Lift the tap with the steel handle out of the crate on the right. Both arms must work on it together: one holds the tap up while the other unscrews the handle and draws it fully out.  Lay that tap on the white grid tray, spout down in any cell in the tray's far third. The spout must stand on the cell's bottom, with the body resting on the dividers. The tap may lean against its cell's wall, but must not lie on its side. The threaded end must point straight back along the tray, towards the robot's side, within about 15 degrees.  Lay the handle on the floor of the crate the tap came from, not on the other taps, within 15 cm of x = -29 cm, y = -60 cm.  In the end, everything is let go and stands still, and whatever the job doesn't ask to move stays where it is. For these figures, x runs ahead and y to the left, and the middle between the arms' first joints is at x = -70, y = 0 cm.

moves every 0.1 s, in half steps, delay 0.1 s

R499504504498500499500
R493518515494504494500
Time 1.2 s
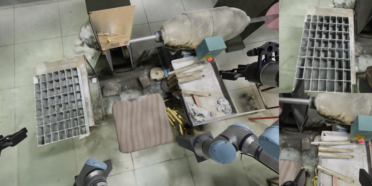C576 R598639311487587548596499527088 L373641246484588546596501530087

R483538533487508488500
R471564552481514479500
R459590571474518471500
R446616586468522461500
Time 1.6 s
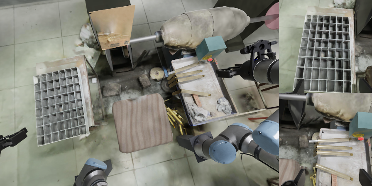C576 R596645316494590543597495524088 L373641246484588546596501530087

R436640595466526449500
R426662602467528439500
R417682604470526430500
R409696601475524421500
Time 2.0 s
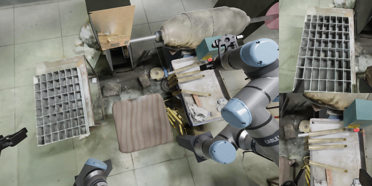C576 R588662327518594528596477515088 L373641246484588546596501530087

R403708595481520414500
R397716587487514408500
R419666563493508429500
R417670556498502428500
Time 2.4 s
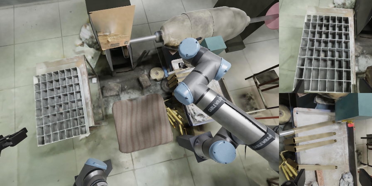C576 R577687339552584518584446511088 L373641246484588546596501530087

R417674549504496428500
R410688547508490423500
R407700542510484421500
R407700536513478425500
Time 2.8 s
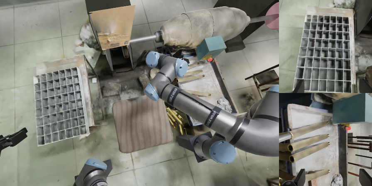C576 R567708344574564520563423511088 L373641246484588546596501530087

R414692527513474431500
R423678520513472439500
R434656511512474447500
R448628507511476459500
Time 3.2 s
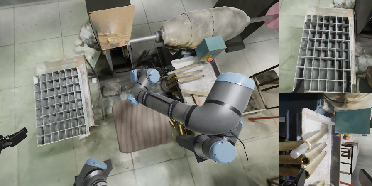C576 R558728347586542529541409512088 L373641246484588546596501530087

R461594503507482471500
R476562503505488483500
R485536502503492490500
R493518502502496494500
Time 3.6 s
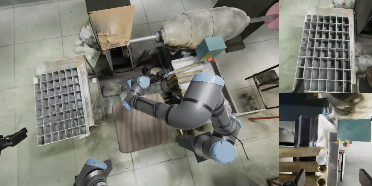C576 R553741348588529538526404511088 L373641246484588546596501530087

R496508501
R497504501
hold
hold
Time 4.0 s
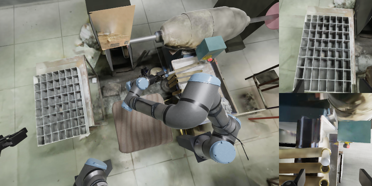C576 R552742348588527539525404511088 L373641246484588546596501530087

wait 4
R533516517
R594544546501502498500
R628558561
R615550553
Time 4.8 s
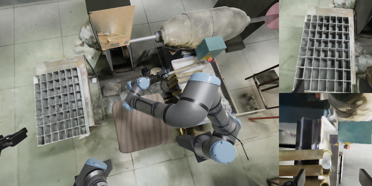C576 R555744350588527539525404511088 L373641246484588546596501530087

R585536537
R550520520
R527510508
R513506504
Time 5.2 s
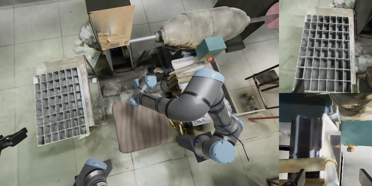C576 R567749356588526538524404511088 L373641246484588546596501530087

R508504500
R504502499
hold
hold
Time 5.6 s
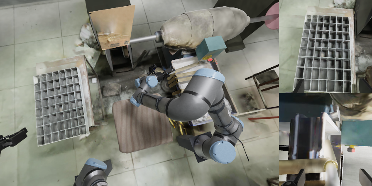C576 R568749356589526538524404511088 L373641246484588546596501530087

hold
hold
R498498499500500500460
R498498499500500500460
R498498499500500500460
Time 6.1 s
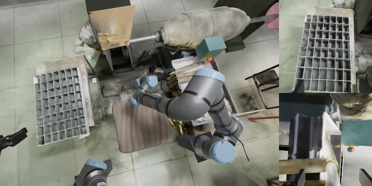C576 R568749356589526538524404511087 L373641246484588546596501530087

hold
R497500501502500501460
R497500501502500501460
R499500502502500501460
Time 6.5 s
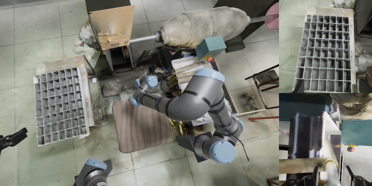C576 R568749356589526538524403511047 L373641246484588546596501530087

R499500502500500500460
R500500500500500500466
R500500500500498500480
R502500501500498500480
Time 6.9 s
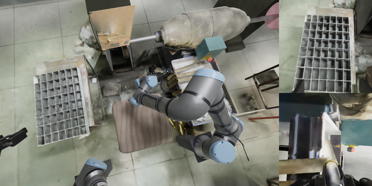C576 R568749356589526538524403510020 L373641246484588546596501530087

R502500501500498500480
hold
hold
hold
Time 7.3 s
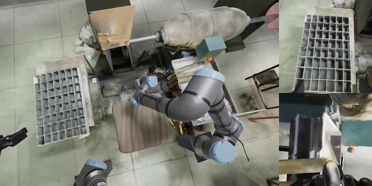C576 R568749356588526539524403510020 L373641246484588546596501530087

hold
R495492496
R487486494
R469468486
R452452479499502502490
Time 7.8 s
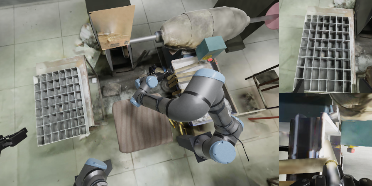C576 R567749355588526539524403511020 L373641246484588546596501530087

R432428470499502504490
R417410463498502506490
R408390454498504506490
R403378448498506506490
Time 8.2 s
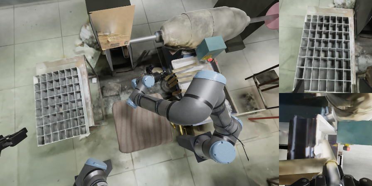C576 R559740352588527538525404511020 L373641246484588546596501530087

R401364442498510508490
R403354436498512508490
R426386449498510506490
R431390447498516506490
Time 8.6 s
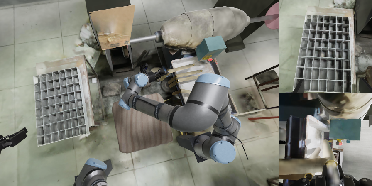C576 R547725345589530535528405511020 L373641246484588546596501530087

R435392446498520506490
R439398441498530508490
R443404436499540510490
R452416432499550510490
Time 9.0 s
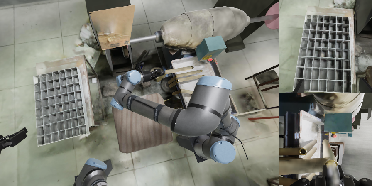C576 R540713339591533526532406509020 L373641246484588546596501530087

R461430431498558512490
R465440430498564512490
R469446432498566512490
R469448432500568513490
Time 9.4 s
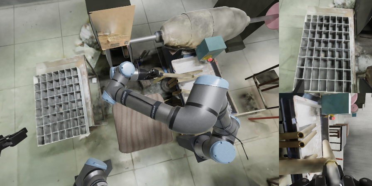C576 R535704330592538504538407501020 L373641246484588546596501530087

R471450432503568511490
R471450432503568511490
R471450432505568512490
R469450432504568514490
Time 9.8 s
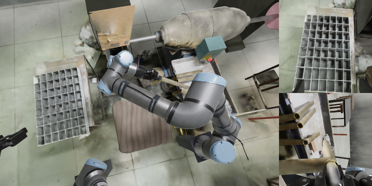C576 R532698322588543479541410489020 L373641246484588546596501530087

R469450433506568514490
R469450433506566514490
R468448435508566515490
R468446435510566516490
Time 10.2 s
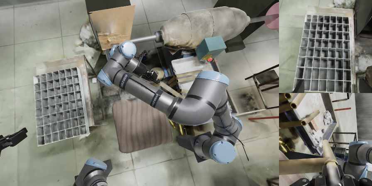C576 R528693314576549457542413475020 L373641246484588546596501530087

R468446435510568514490
R466448435513568512490
R468448435513568512490
R468448435513568511490
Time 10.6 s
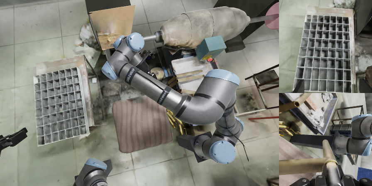C576 R524687307559555441538417460020 L373641246484588546596501530087

R467448437513566511490
R467448437515566511490
R467448437516566509490
R467448437516566509490
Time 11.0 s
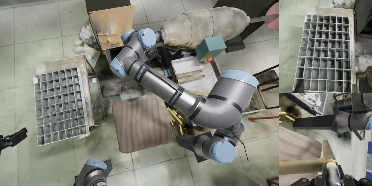C576 R520682299539561431529421446020 L373641246484588546596501530087

R467448437517566507490
R467448437517568505490
R467448439518568503490
R469448440520568504490
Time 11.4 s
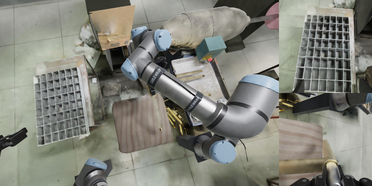C576 R517677292520567428516426435020 L373641246484588546596501530087

R469450440520566502490
R472452443518562502490
R473456447516556503490
R478464457512546502490
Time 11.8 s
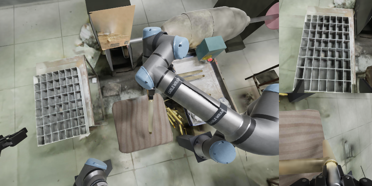C576 R513670285498574433496433426020 L373641246484588546596501530087

R482470465510536503490
R488478477506524502490
R492486485504514501490
R494490492502508501490
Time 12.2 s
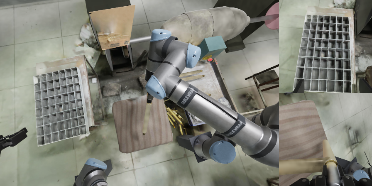C576 R511668281489576436486435425020 L373641246484588546596501530087

R497494495
R497494497
R499496497
R499496497
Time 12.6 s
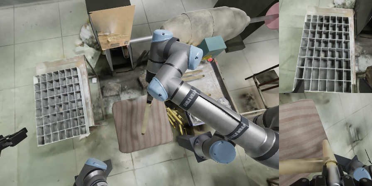C576 R511667281487577437485436425020 L373641246484588546596501530087

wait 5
L501502503
L507506511500502500500
L516512522498504499500
L527520536498506499500
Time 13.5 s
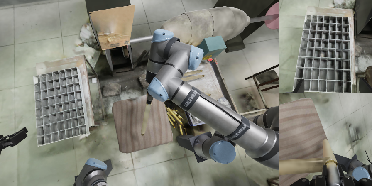C576 R511667280487577437485436425020 L374641247485587546596501529087

L540530552496510501500
L556538568496512501500
L575546582495516503500
L596554593495518503500
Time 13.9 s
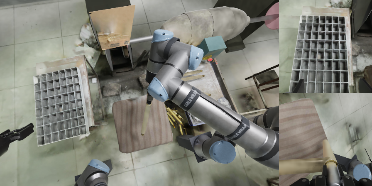C576 R511667280487577437485436425020 L378644253486588545597502526087

L619562602495520503500
L644568610497520503500
L668574612499522504500
L695578607501522504500
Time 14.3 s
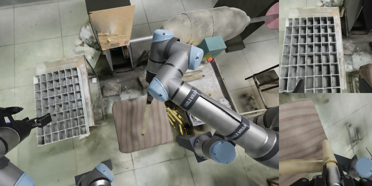C576 R511667280487577437485436425020 L393652266489589545599504517087

L719580598505522506500
L742582585506524506500
L693562559505518504500
L706562544508518502500
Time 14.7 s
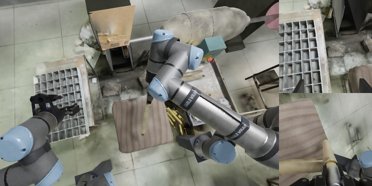C576 R511667280487577437484436425020 L419661278491588547600506507087

L720564527510518501500
L748570513513520500500
L700556504511516499500
L712558487511516499500
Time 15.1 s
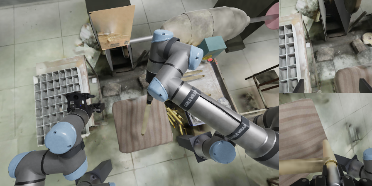C576 R511667280487577437484436425020 L445668282495586551600506500087

L715556469511518497500
L731560451514518496500
L737560432514520494500
L729558419515518492500
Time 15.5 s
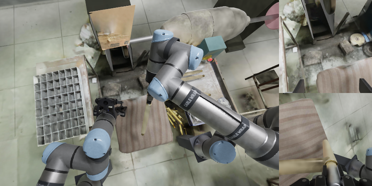C576 R511667280487577437484436425020 L471675278500583556600505493087

L711554409513518492500
L686548408511516491500
L655540413511514491500
L622532425509510492500
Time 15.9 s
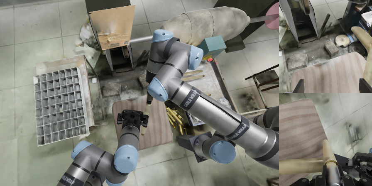C576 R511667280487577437484436425020 L496681268507580560599502486087

L587524444506508495500
L554516462503504497500
L530510478
L516506488
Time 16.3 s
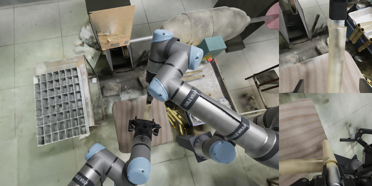C576 R511667280487577437484436425020 L506684261510578561599500483087

L508504494
L503502497
hold
hold
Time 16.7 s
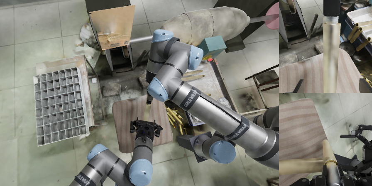C576 R511667280487577437484436425020 L507684261511578561599500483087

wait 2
L502516515
L507546538502502501500
L508562549
L508554542
L505540531
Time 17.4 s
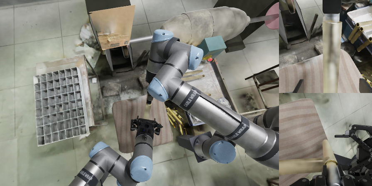C576 R511667280487577437484436425020 L508689265511578562598500483087

L503522518
L501512509
L501506504
hold
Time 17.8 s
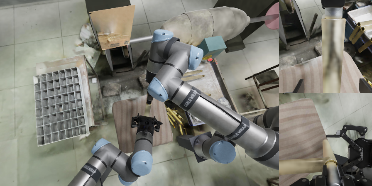C576 R511667280487577437484436425020 L508692267511578562598501482087

hold
hold
L500498500500500500460
L500498500500500500460
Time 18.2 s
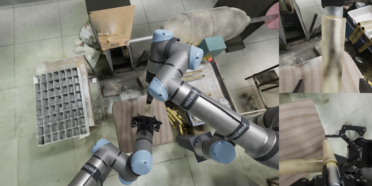C576 R511667280487577437484436425020 L508692267511578562598501482087

L500498500500500500460
hold
L500498500500500500460
L500498500500500500460
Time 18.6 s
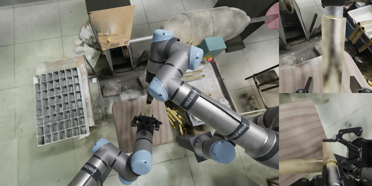C576 R511667280487577437484436425020 L508692267511578562598501482048

L500498500500500500460
L500498500502500501460
L500498500500500500460
L500500500500500500469
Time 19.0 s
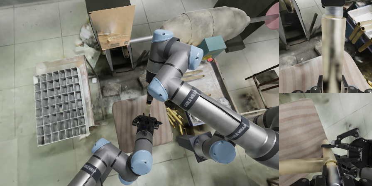C576 R511667280487577437484436425020 L508692267511578562598501482028

L500500500500500500472
L500500500500500500472
L500500500500500500472
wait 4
R500500500501488511490
R500500500504476520490
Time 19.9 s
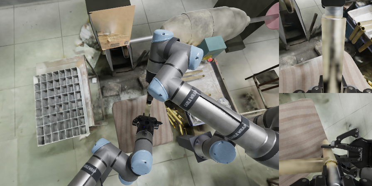C576 R511667280487577437485436425020 L508692267511578562598501482028

R500500500508452540490
R500500500512432556490
R500500500515404578490
R500500500519384594490
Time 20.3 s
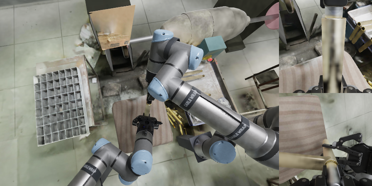C576 R510667281487577437513438422021 L508692267511578562598501482028

R500500500523368608490
R500500500525360615490
R499500502525354621490
R499500502525348625490
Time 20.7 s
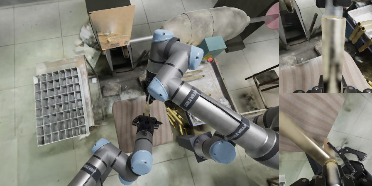C576 R511667280487577437565459437020 L508692267511578562598501482028

R499498502527344628490
R499498502528338632490
R499498502528334637490
R499498502529328641490
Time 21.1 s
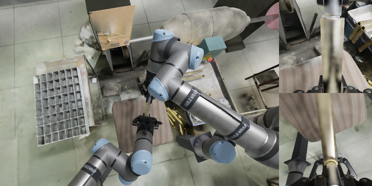C576 R511666281487577437599506488020 L508692267511578562598501482028

R499498502530324644490
R499498502531318648490
R499498504532314653490
R499498504532310657490
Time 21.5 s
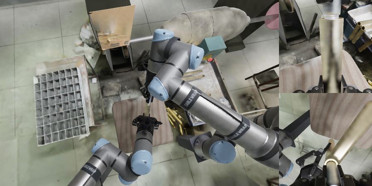C576 R511666281487577437579546540020 L508692267511578562598501482028

R499498504533304661490
R501498504534300664490
R499500504535294668490
R499500504536290673490
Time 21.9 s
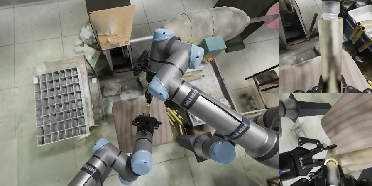C576 R511666281487577437521564574020 L508692267511578562598501482028

R500496506532308657490
R501492509529326641490
R502486513525348625490
R503480518523368608490
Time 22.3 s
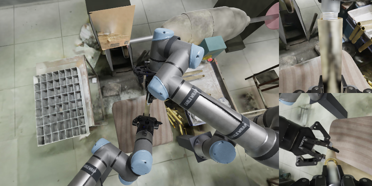C576 R511665281487577437453551572020 L508692267511578562598501482028

R503480518517396585490
R504480520514422563490
R504480520510446543490
R505482518506464529490
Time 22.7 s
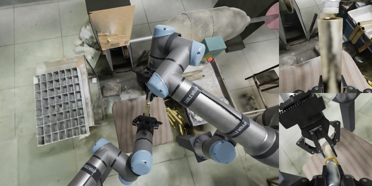C576 R511663283487577437417526549020 L508692267511578562598501482028

R505484518504474520490
R503484516503482516490
R503486516503484511490
R502488513503488509490
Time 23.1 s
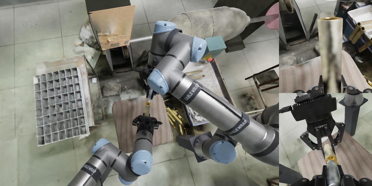C576 R511661285487576437409516538020 L508692267511578562598501482028

R503490511502490507490
R503492511502490507490
R503494511502492507490
R501494511500492506490
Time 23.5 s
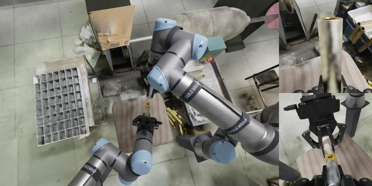C576 R512659286487577437407512534020 L508692267511578562598501482028

R501494509500492506490
R501494509500492506490
R502494507500492506490
R502494507501494504490
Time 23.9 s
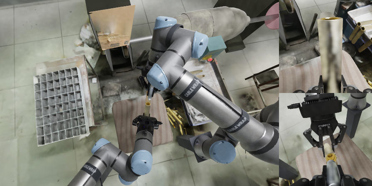C576 R512658287487576437405509530020 L508692267511578562598501482028

R500496506501494504490
R500496506501494504490
R500496506501494504490
R502496507503494505490
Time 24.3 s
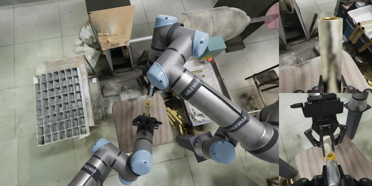C576 R512657288487576437404507528020 L508692267511578562598501482028

R502496507503494505490
R502496507503494505490
R502496507501494504490
R502496507501494504490
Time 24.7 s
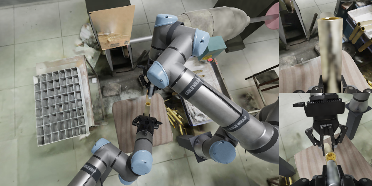C576 R512656288487577437403504526020 L508692267511578562598501482028

R500498506
R501500504
hold
hold
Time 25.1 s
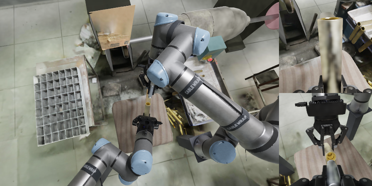C576 R512656289487576437403503524020 L508692267511578562598501482028

hold
R505508512
R515530538500508500490
R534560578498518499490
R562600624497530501490
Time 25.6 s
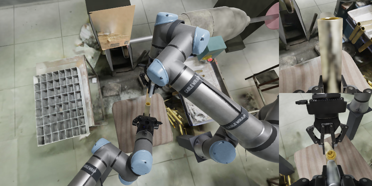C576 R513657291486576437403503524020 L508692267511578562598501482028

R598642667497542501490
R588622641497536501490
R625650661497546503490
R667678674497554503490
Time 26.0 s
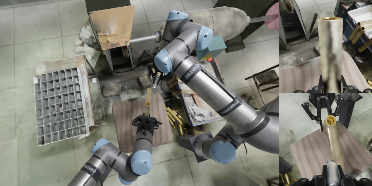C576 R523672310476576439408503540020 L508692267511578562598501482028

R643648639497544503490
R690676648497552503490
R648632603497540503490
R699662609497550503490
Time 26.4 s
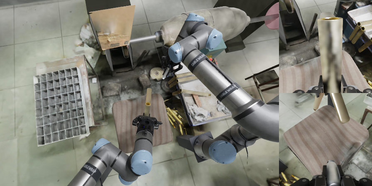C576 R543692328463575445418502557020 L508692267511578562598501482028

R654624576497538503490
R709658576497548503490
R663622554499538504490
R714654546499548504490
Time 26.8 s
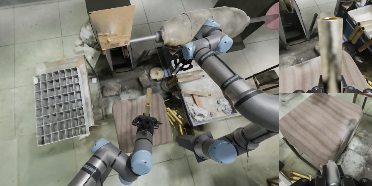C576 R564709339453574452430502571020 L508692267511578562598501482028

R665618529499538504490
R711646516499546504490
R739662493499554504490
R697632488499544504490
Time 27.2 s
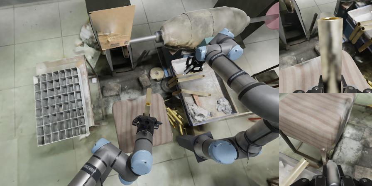C576 R584723342445573460442501581020 L508692267511578562598501482028

R711640468499548504490
R702636450499548504490
R696632438499548504490
R672616435499542504490
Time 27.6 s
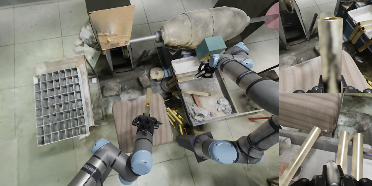C576 R610740340437572471459500591020 L508692267511578562598501482028

R629588442499532504490
R585558457499522502490
R548534473499512502490
R524518484499508502490
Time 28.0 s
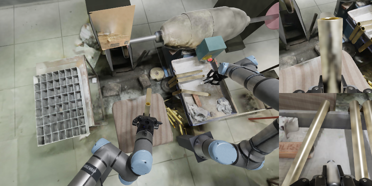C576 R628752333432571481474500596020 L508692267511578562598501482028

R511508493
R504504495
hold
hold
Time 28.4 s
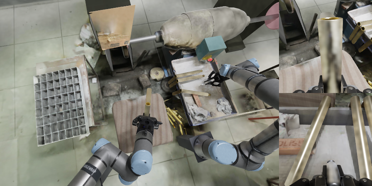C576 R630753332431571482475500597020 L508692267511578562598501482028

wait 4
L493500508
L473504531496498505490
L442510565493494510490
L400518605484488516490
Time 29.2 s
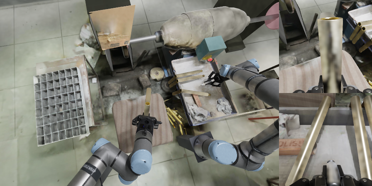C576 R630753332431570483476500597020 L506692269510578561598502483028

L352524642479484521490
L300530670470480522490
L331526638476484517490
L291528644470480516490
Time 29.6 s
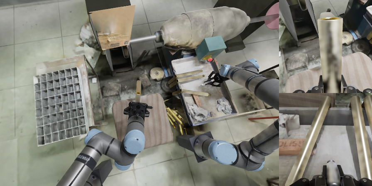C576 R630753332431570482476500597020 L492695283500583555599508488028

L247532643464478514490
L290524614472482510490
L240528613466480508490
L303520579475486505490
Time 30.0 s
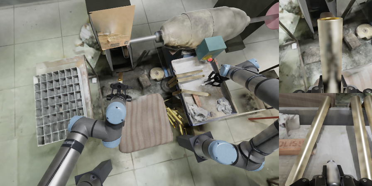C576 R630753332431570482476500597020 L465699300490589544599513495028

L250524576468482502490
L307518553477486501490
L250520549470482497490
L202522534467478492490
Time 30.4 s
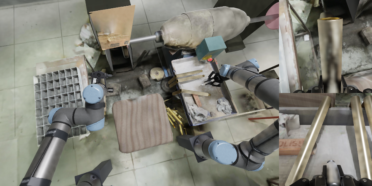C576 R630753332431570482476500597020 L436702310486594531599515500028

L251518524473482493490
L215520505470480488490
L293514498478486491490
L263514480477484486490
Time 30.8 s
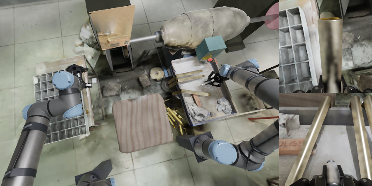C576 R630753332431570482476500597020 L403704313487598518599512507028

L248514462476482482490
L295510465481486486490
L289510452482484484490
L304508444486484483490
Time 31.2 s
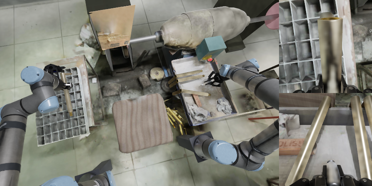C576 R630753332431570482476500597020 L376706309492599508599507512028

L321506444488486484490
L356504451492488487490
L404502466495492490490
L442502478495496494490
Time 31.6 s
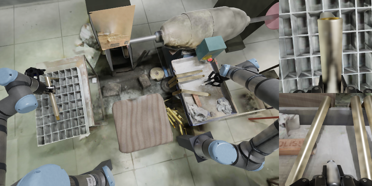C576 R630753332431570482476500597020 L356706303498600503598502518028

L470500488
L485500495
L492500498
hold
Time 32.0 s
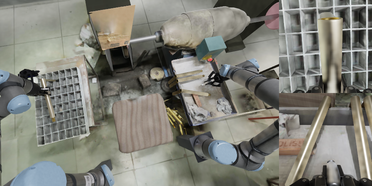C576 R630753332431570482476500597020 L353706301499600502598501519028

hold
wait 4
R500510500 L502510501
R500520500 L503520499
R500532500 L505530497
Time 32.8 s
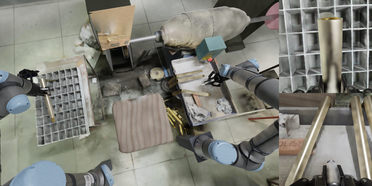C576 R630753332431570483476500597020 L352707301499600502598501519028

R498540499 L506538495498498499490
R499544497 L505542497
R499544497 L503542497
R499536497 L503534499
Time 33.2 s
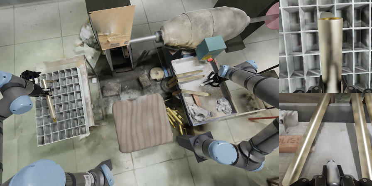C576 R630758332431571483476500597020 L353711301499600501598500519028

R499534497 L503532499
R499532497 L503530499
R499530497 L503528499
R499530497 L502528501
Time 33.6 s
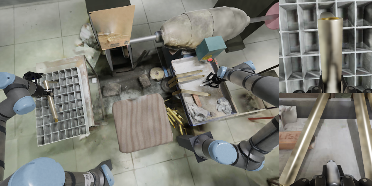C576 R630761332431571483476500597020 L353715301499600501598500519028

R499530497 L502526501
R499528497 L502524501
R499526497 L500522500
R499520497 L501520498
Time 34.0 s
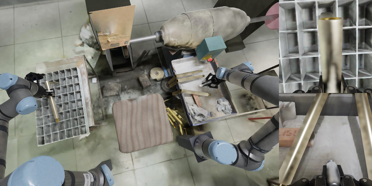C576 R630764332431571483476500597020 L353718301499600501598500519028

R499514497 L501520498
R498510499 L501518498
R500506500 L503518499
R500504500 L501516498
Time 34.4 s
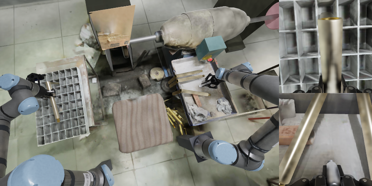C576 R630766332431570483476500597020 L353719301499600501598500519028

R500502500 L500514500
L500512500
L500510500
L503510499
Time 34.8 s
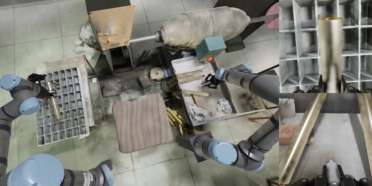C576 R630766332431570482476500597020 L353721301499600501598500519028

L503510499
L503510499
L501510498
L500510500
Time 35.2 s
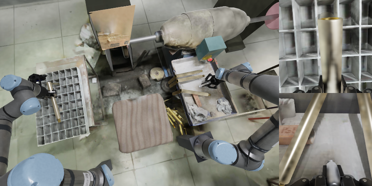C576 R630766332431570482476500597020 L353722301499600501598500519028

L500510500
L500510500
L503510499
L503510499
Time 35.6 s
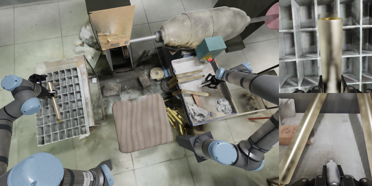C576 R630766332431570482476500597020 L353723301499600501598500519028

L503508499
L501506498
L501504498
hold
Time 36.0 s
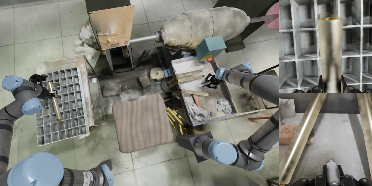C576 R630766332431570482476500597020 L353724301499600501598500519028

hold
R500502500500500500518 L500502500498500499520
R500502500500500500518 L500502500500500500520
R500502500500500500518 L500500500500500500520
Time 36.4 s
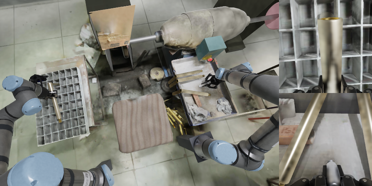C576 R630766332431570483476500597020 L353724301499600501598500519028

R501502498500500500518 L499498502500500500520
R501502498500500500512 L499498502500500500519
R499502497
hold
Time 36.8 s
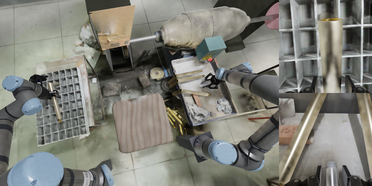C576 R630766332431570483476500597038 L353724301499600501598500519048

hold
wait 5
R504484501500500500510 L501486498500500500510
R506470502500500500510 L501472498500500500510
R513430504500500500521 L500432500500500500520
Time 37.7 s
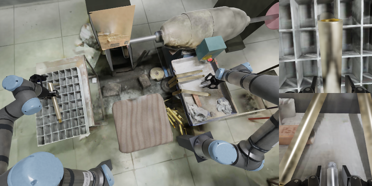C576 R629766331431570482476501597038 L353724301500600500598500519048

R520392509503500499520 L500392500500500500520
R526364510503500499516 L499364502500500500520
R528346511503500499515 L500346500500500500515
R526362510500500500505 L500362500500500500510
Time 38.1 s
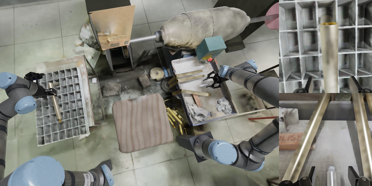C576 R632754332431571482476500597059 L353712301500600500598500519068

R523382507 L500382500502500501505
R515418505 L500418500
R511448504 L500448500
R508470502 L500470500
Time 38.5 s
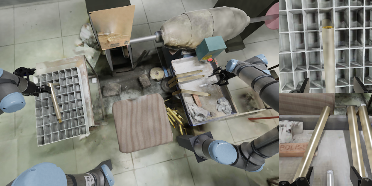C576 R634741333431570482476501597063 L353699301500600500598500519073

R506482502 L500482500
R503490503 L500490500
R503492503
R501494503
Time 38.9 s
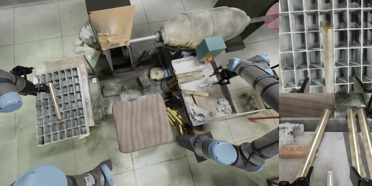C576 R634739333431570482476501597063 L353696301500600501598500519073

R501496503 L500504500
L500506500
L500506500
L500506500
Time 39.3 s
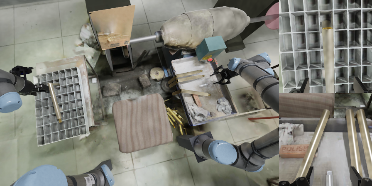C576 R634739333431570482476500597063 L353696301499600501598500519073

L501506498
L500504500
hold
hold
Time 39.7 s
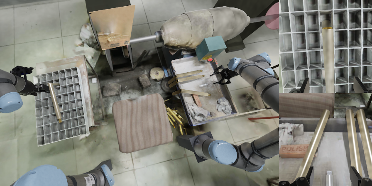C576 R634739334431570482476500597063 L353697301500600501598500519073

hold
hold
hold
hold
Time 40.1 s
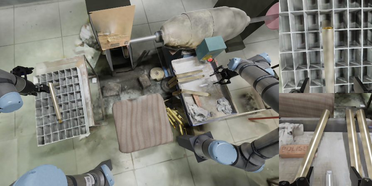C576 R634739334431570482476500597063 L353697301500600501598500519073

hold
hold
hold
hold
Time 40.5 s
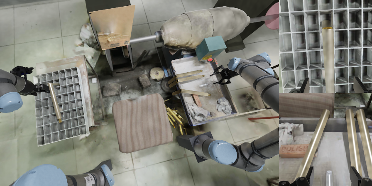C576 R634739334431570482476500597063 L353697301500600501598500519073

hold
hold
hold
hold
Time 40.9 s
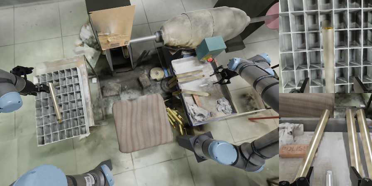C576 R634739333431570482476500597063 L353697301500600501598500519073

hold
hold
hold
hold
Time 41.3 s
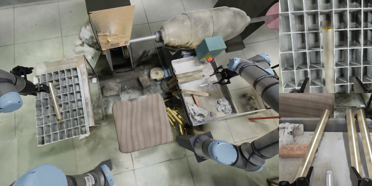C576 R634739333431570482476500597063 L353697301500600501598500519073

done
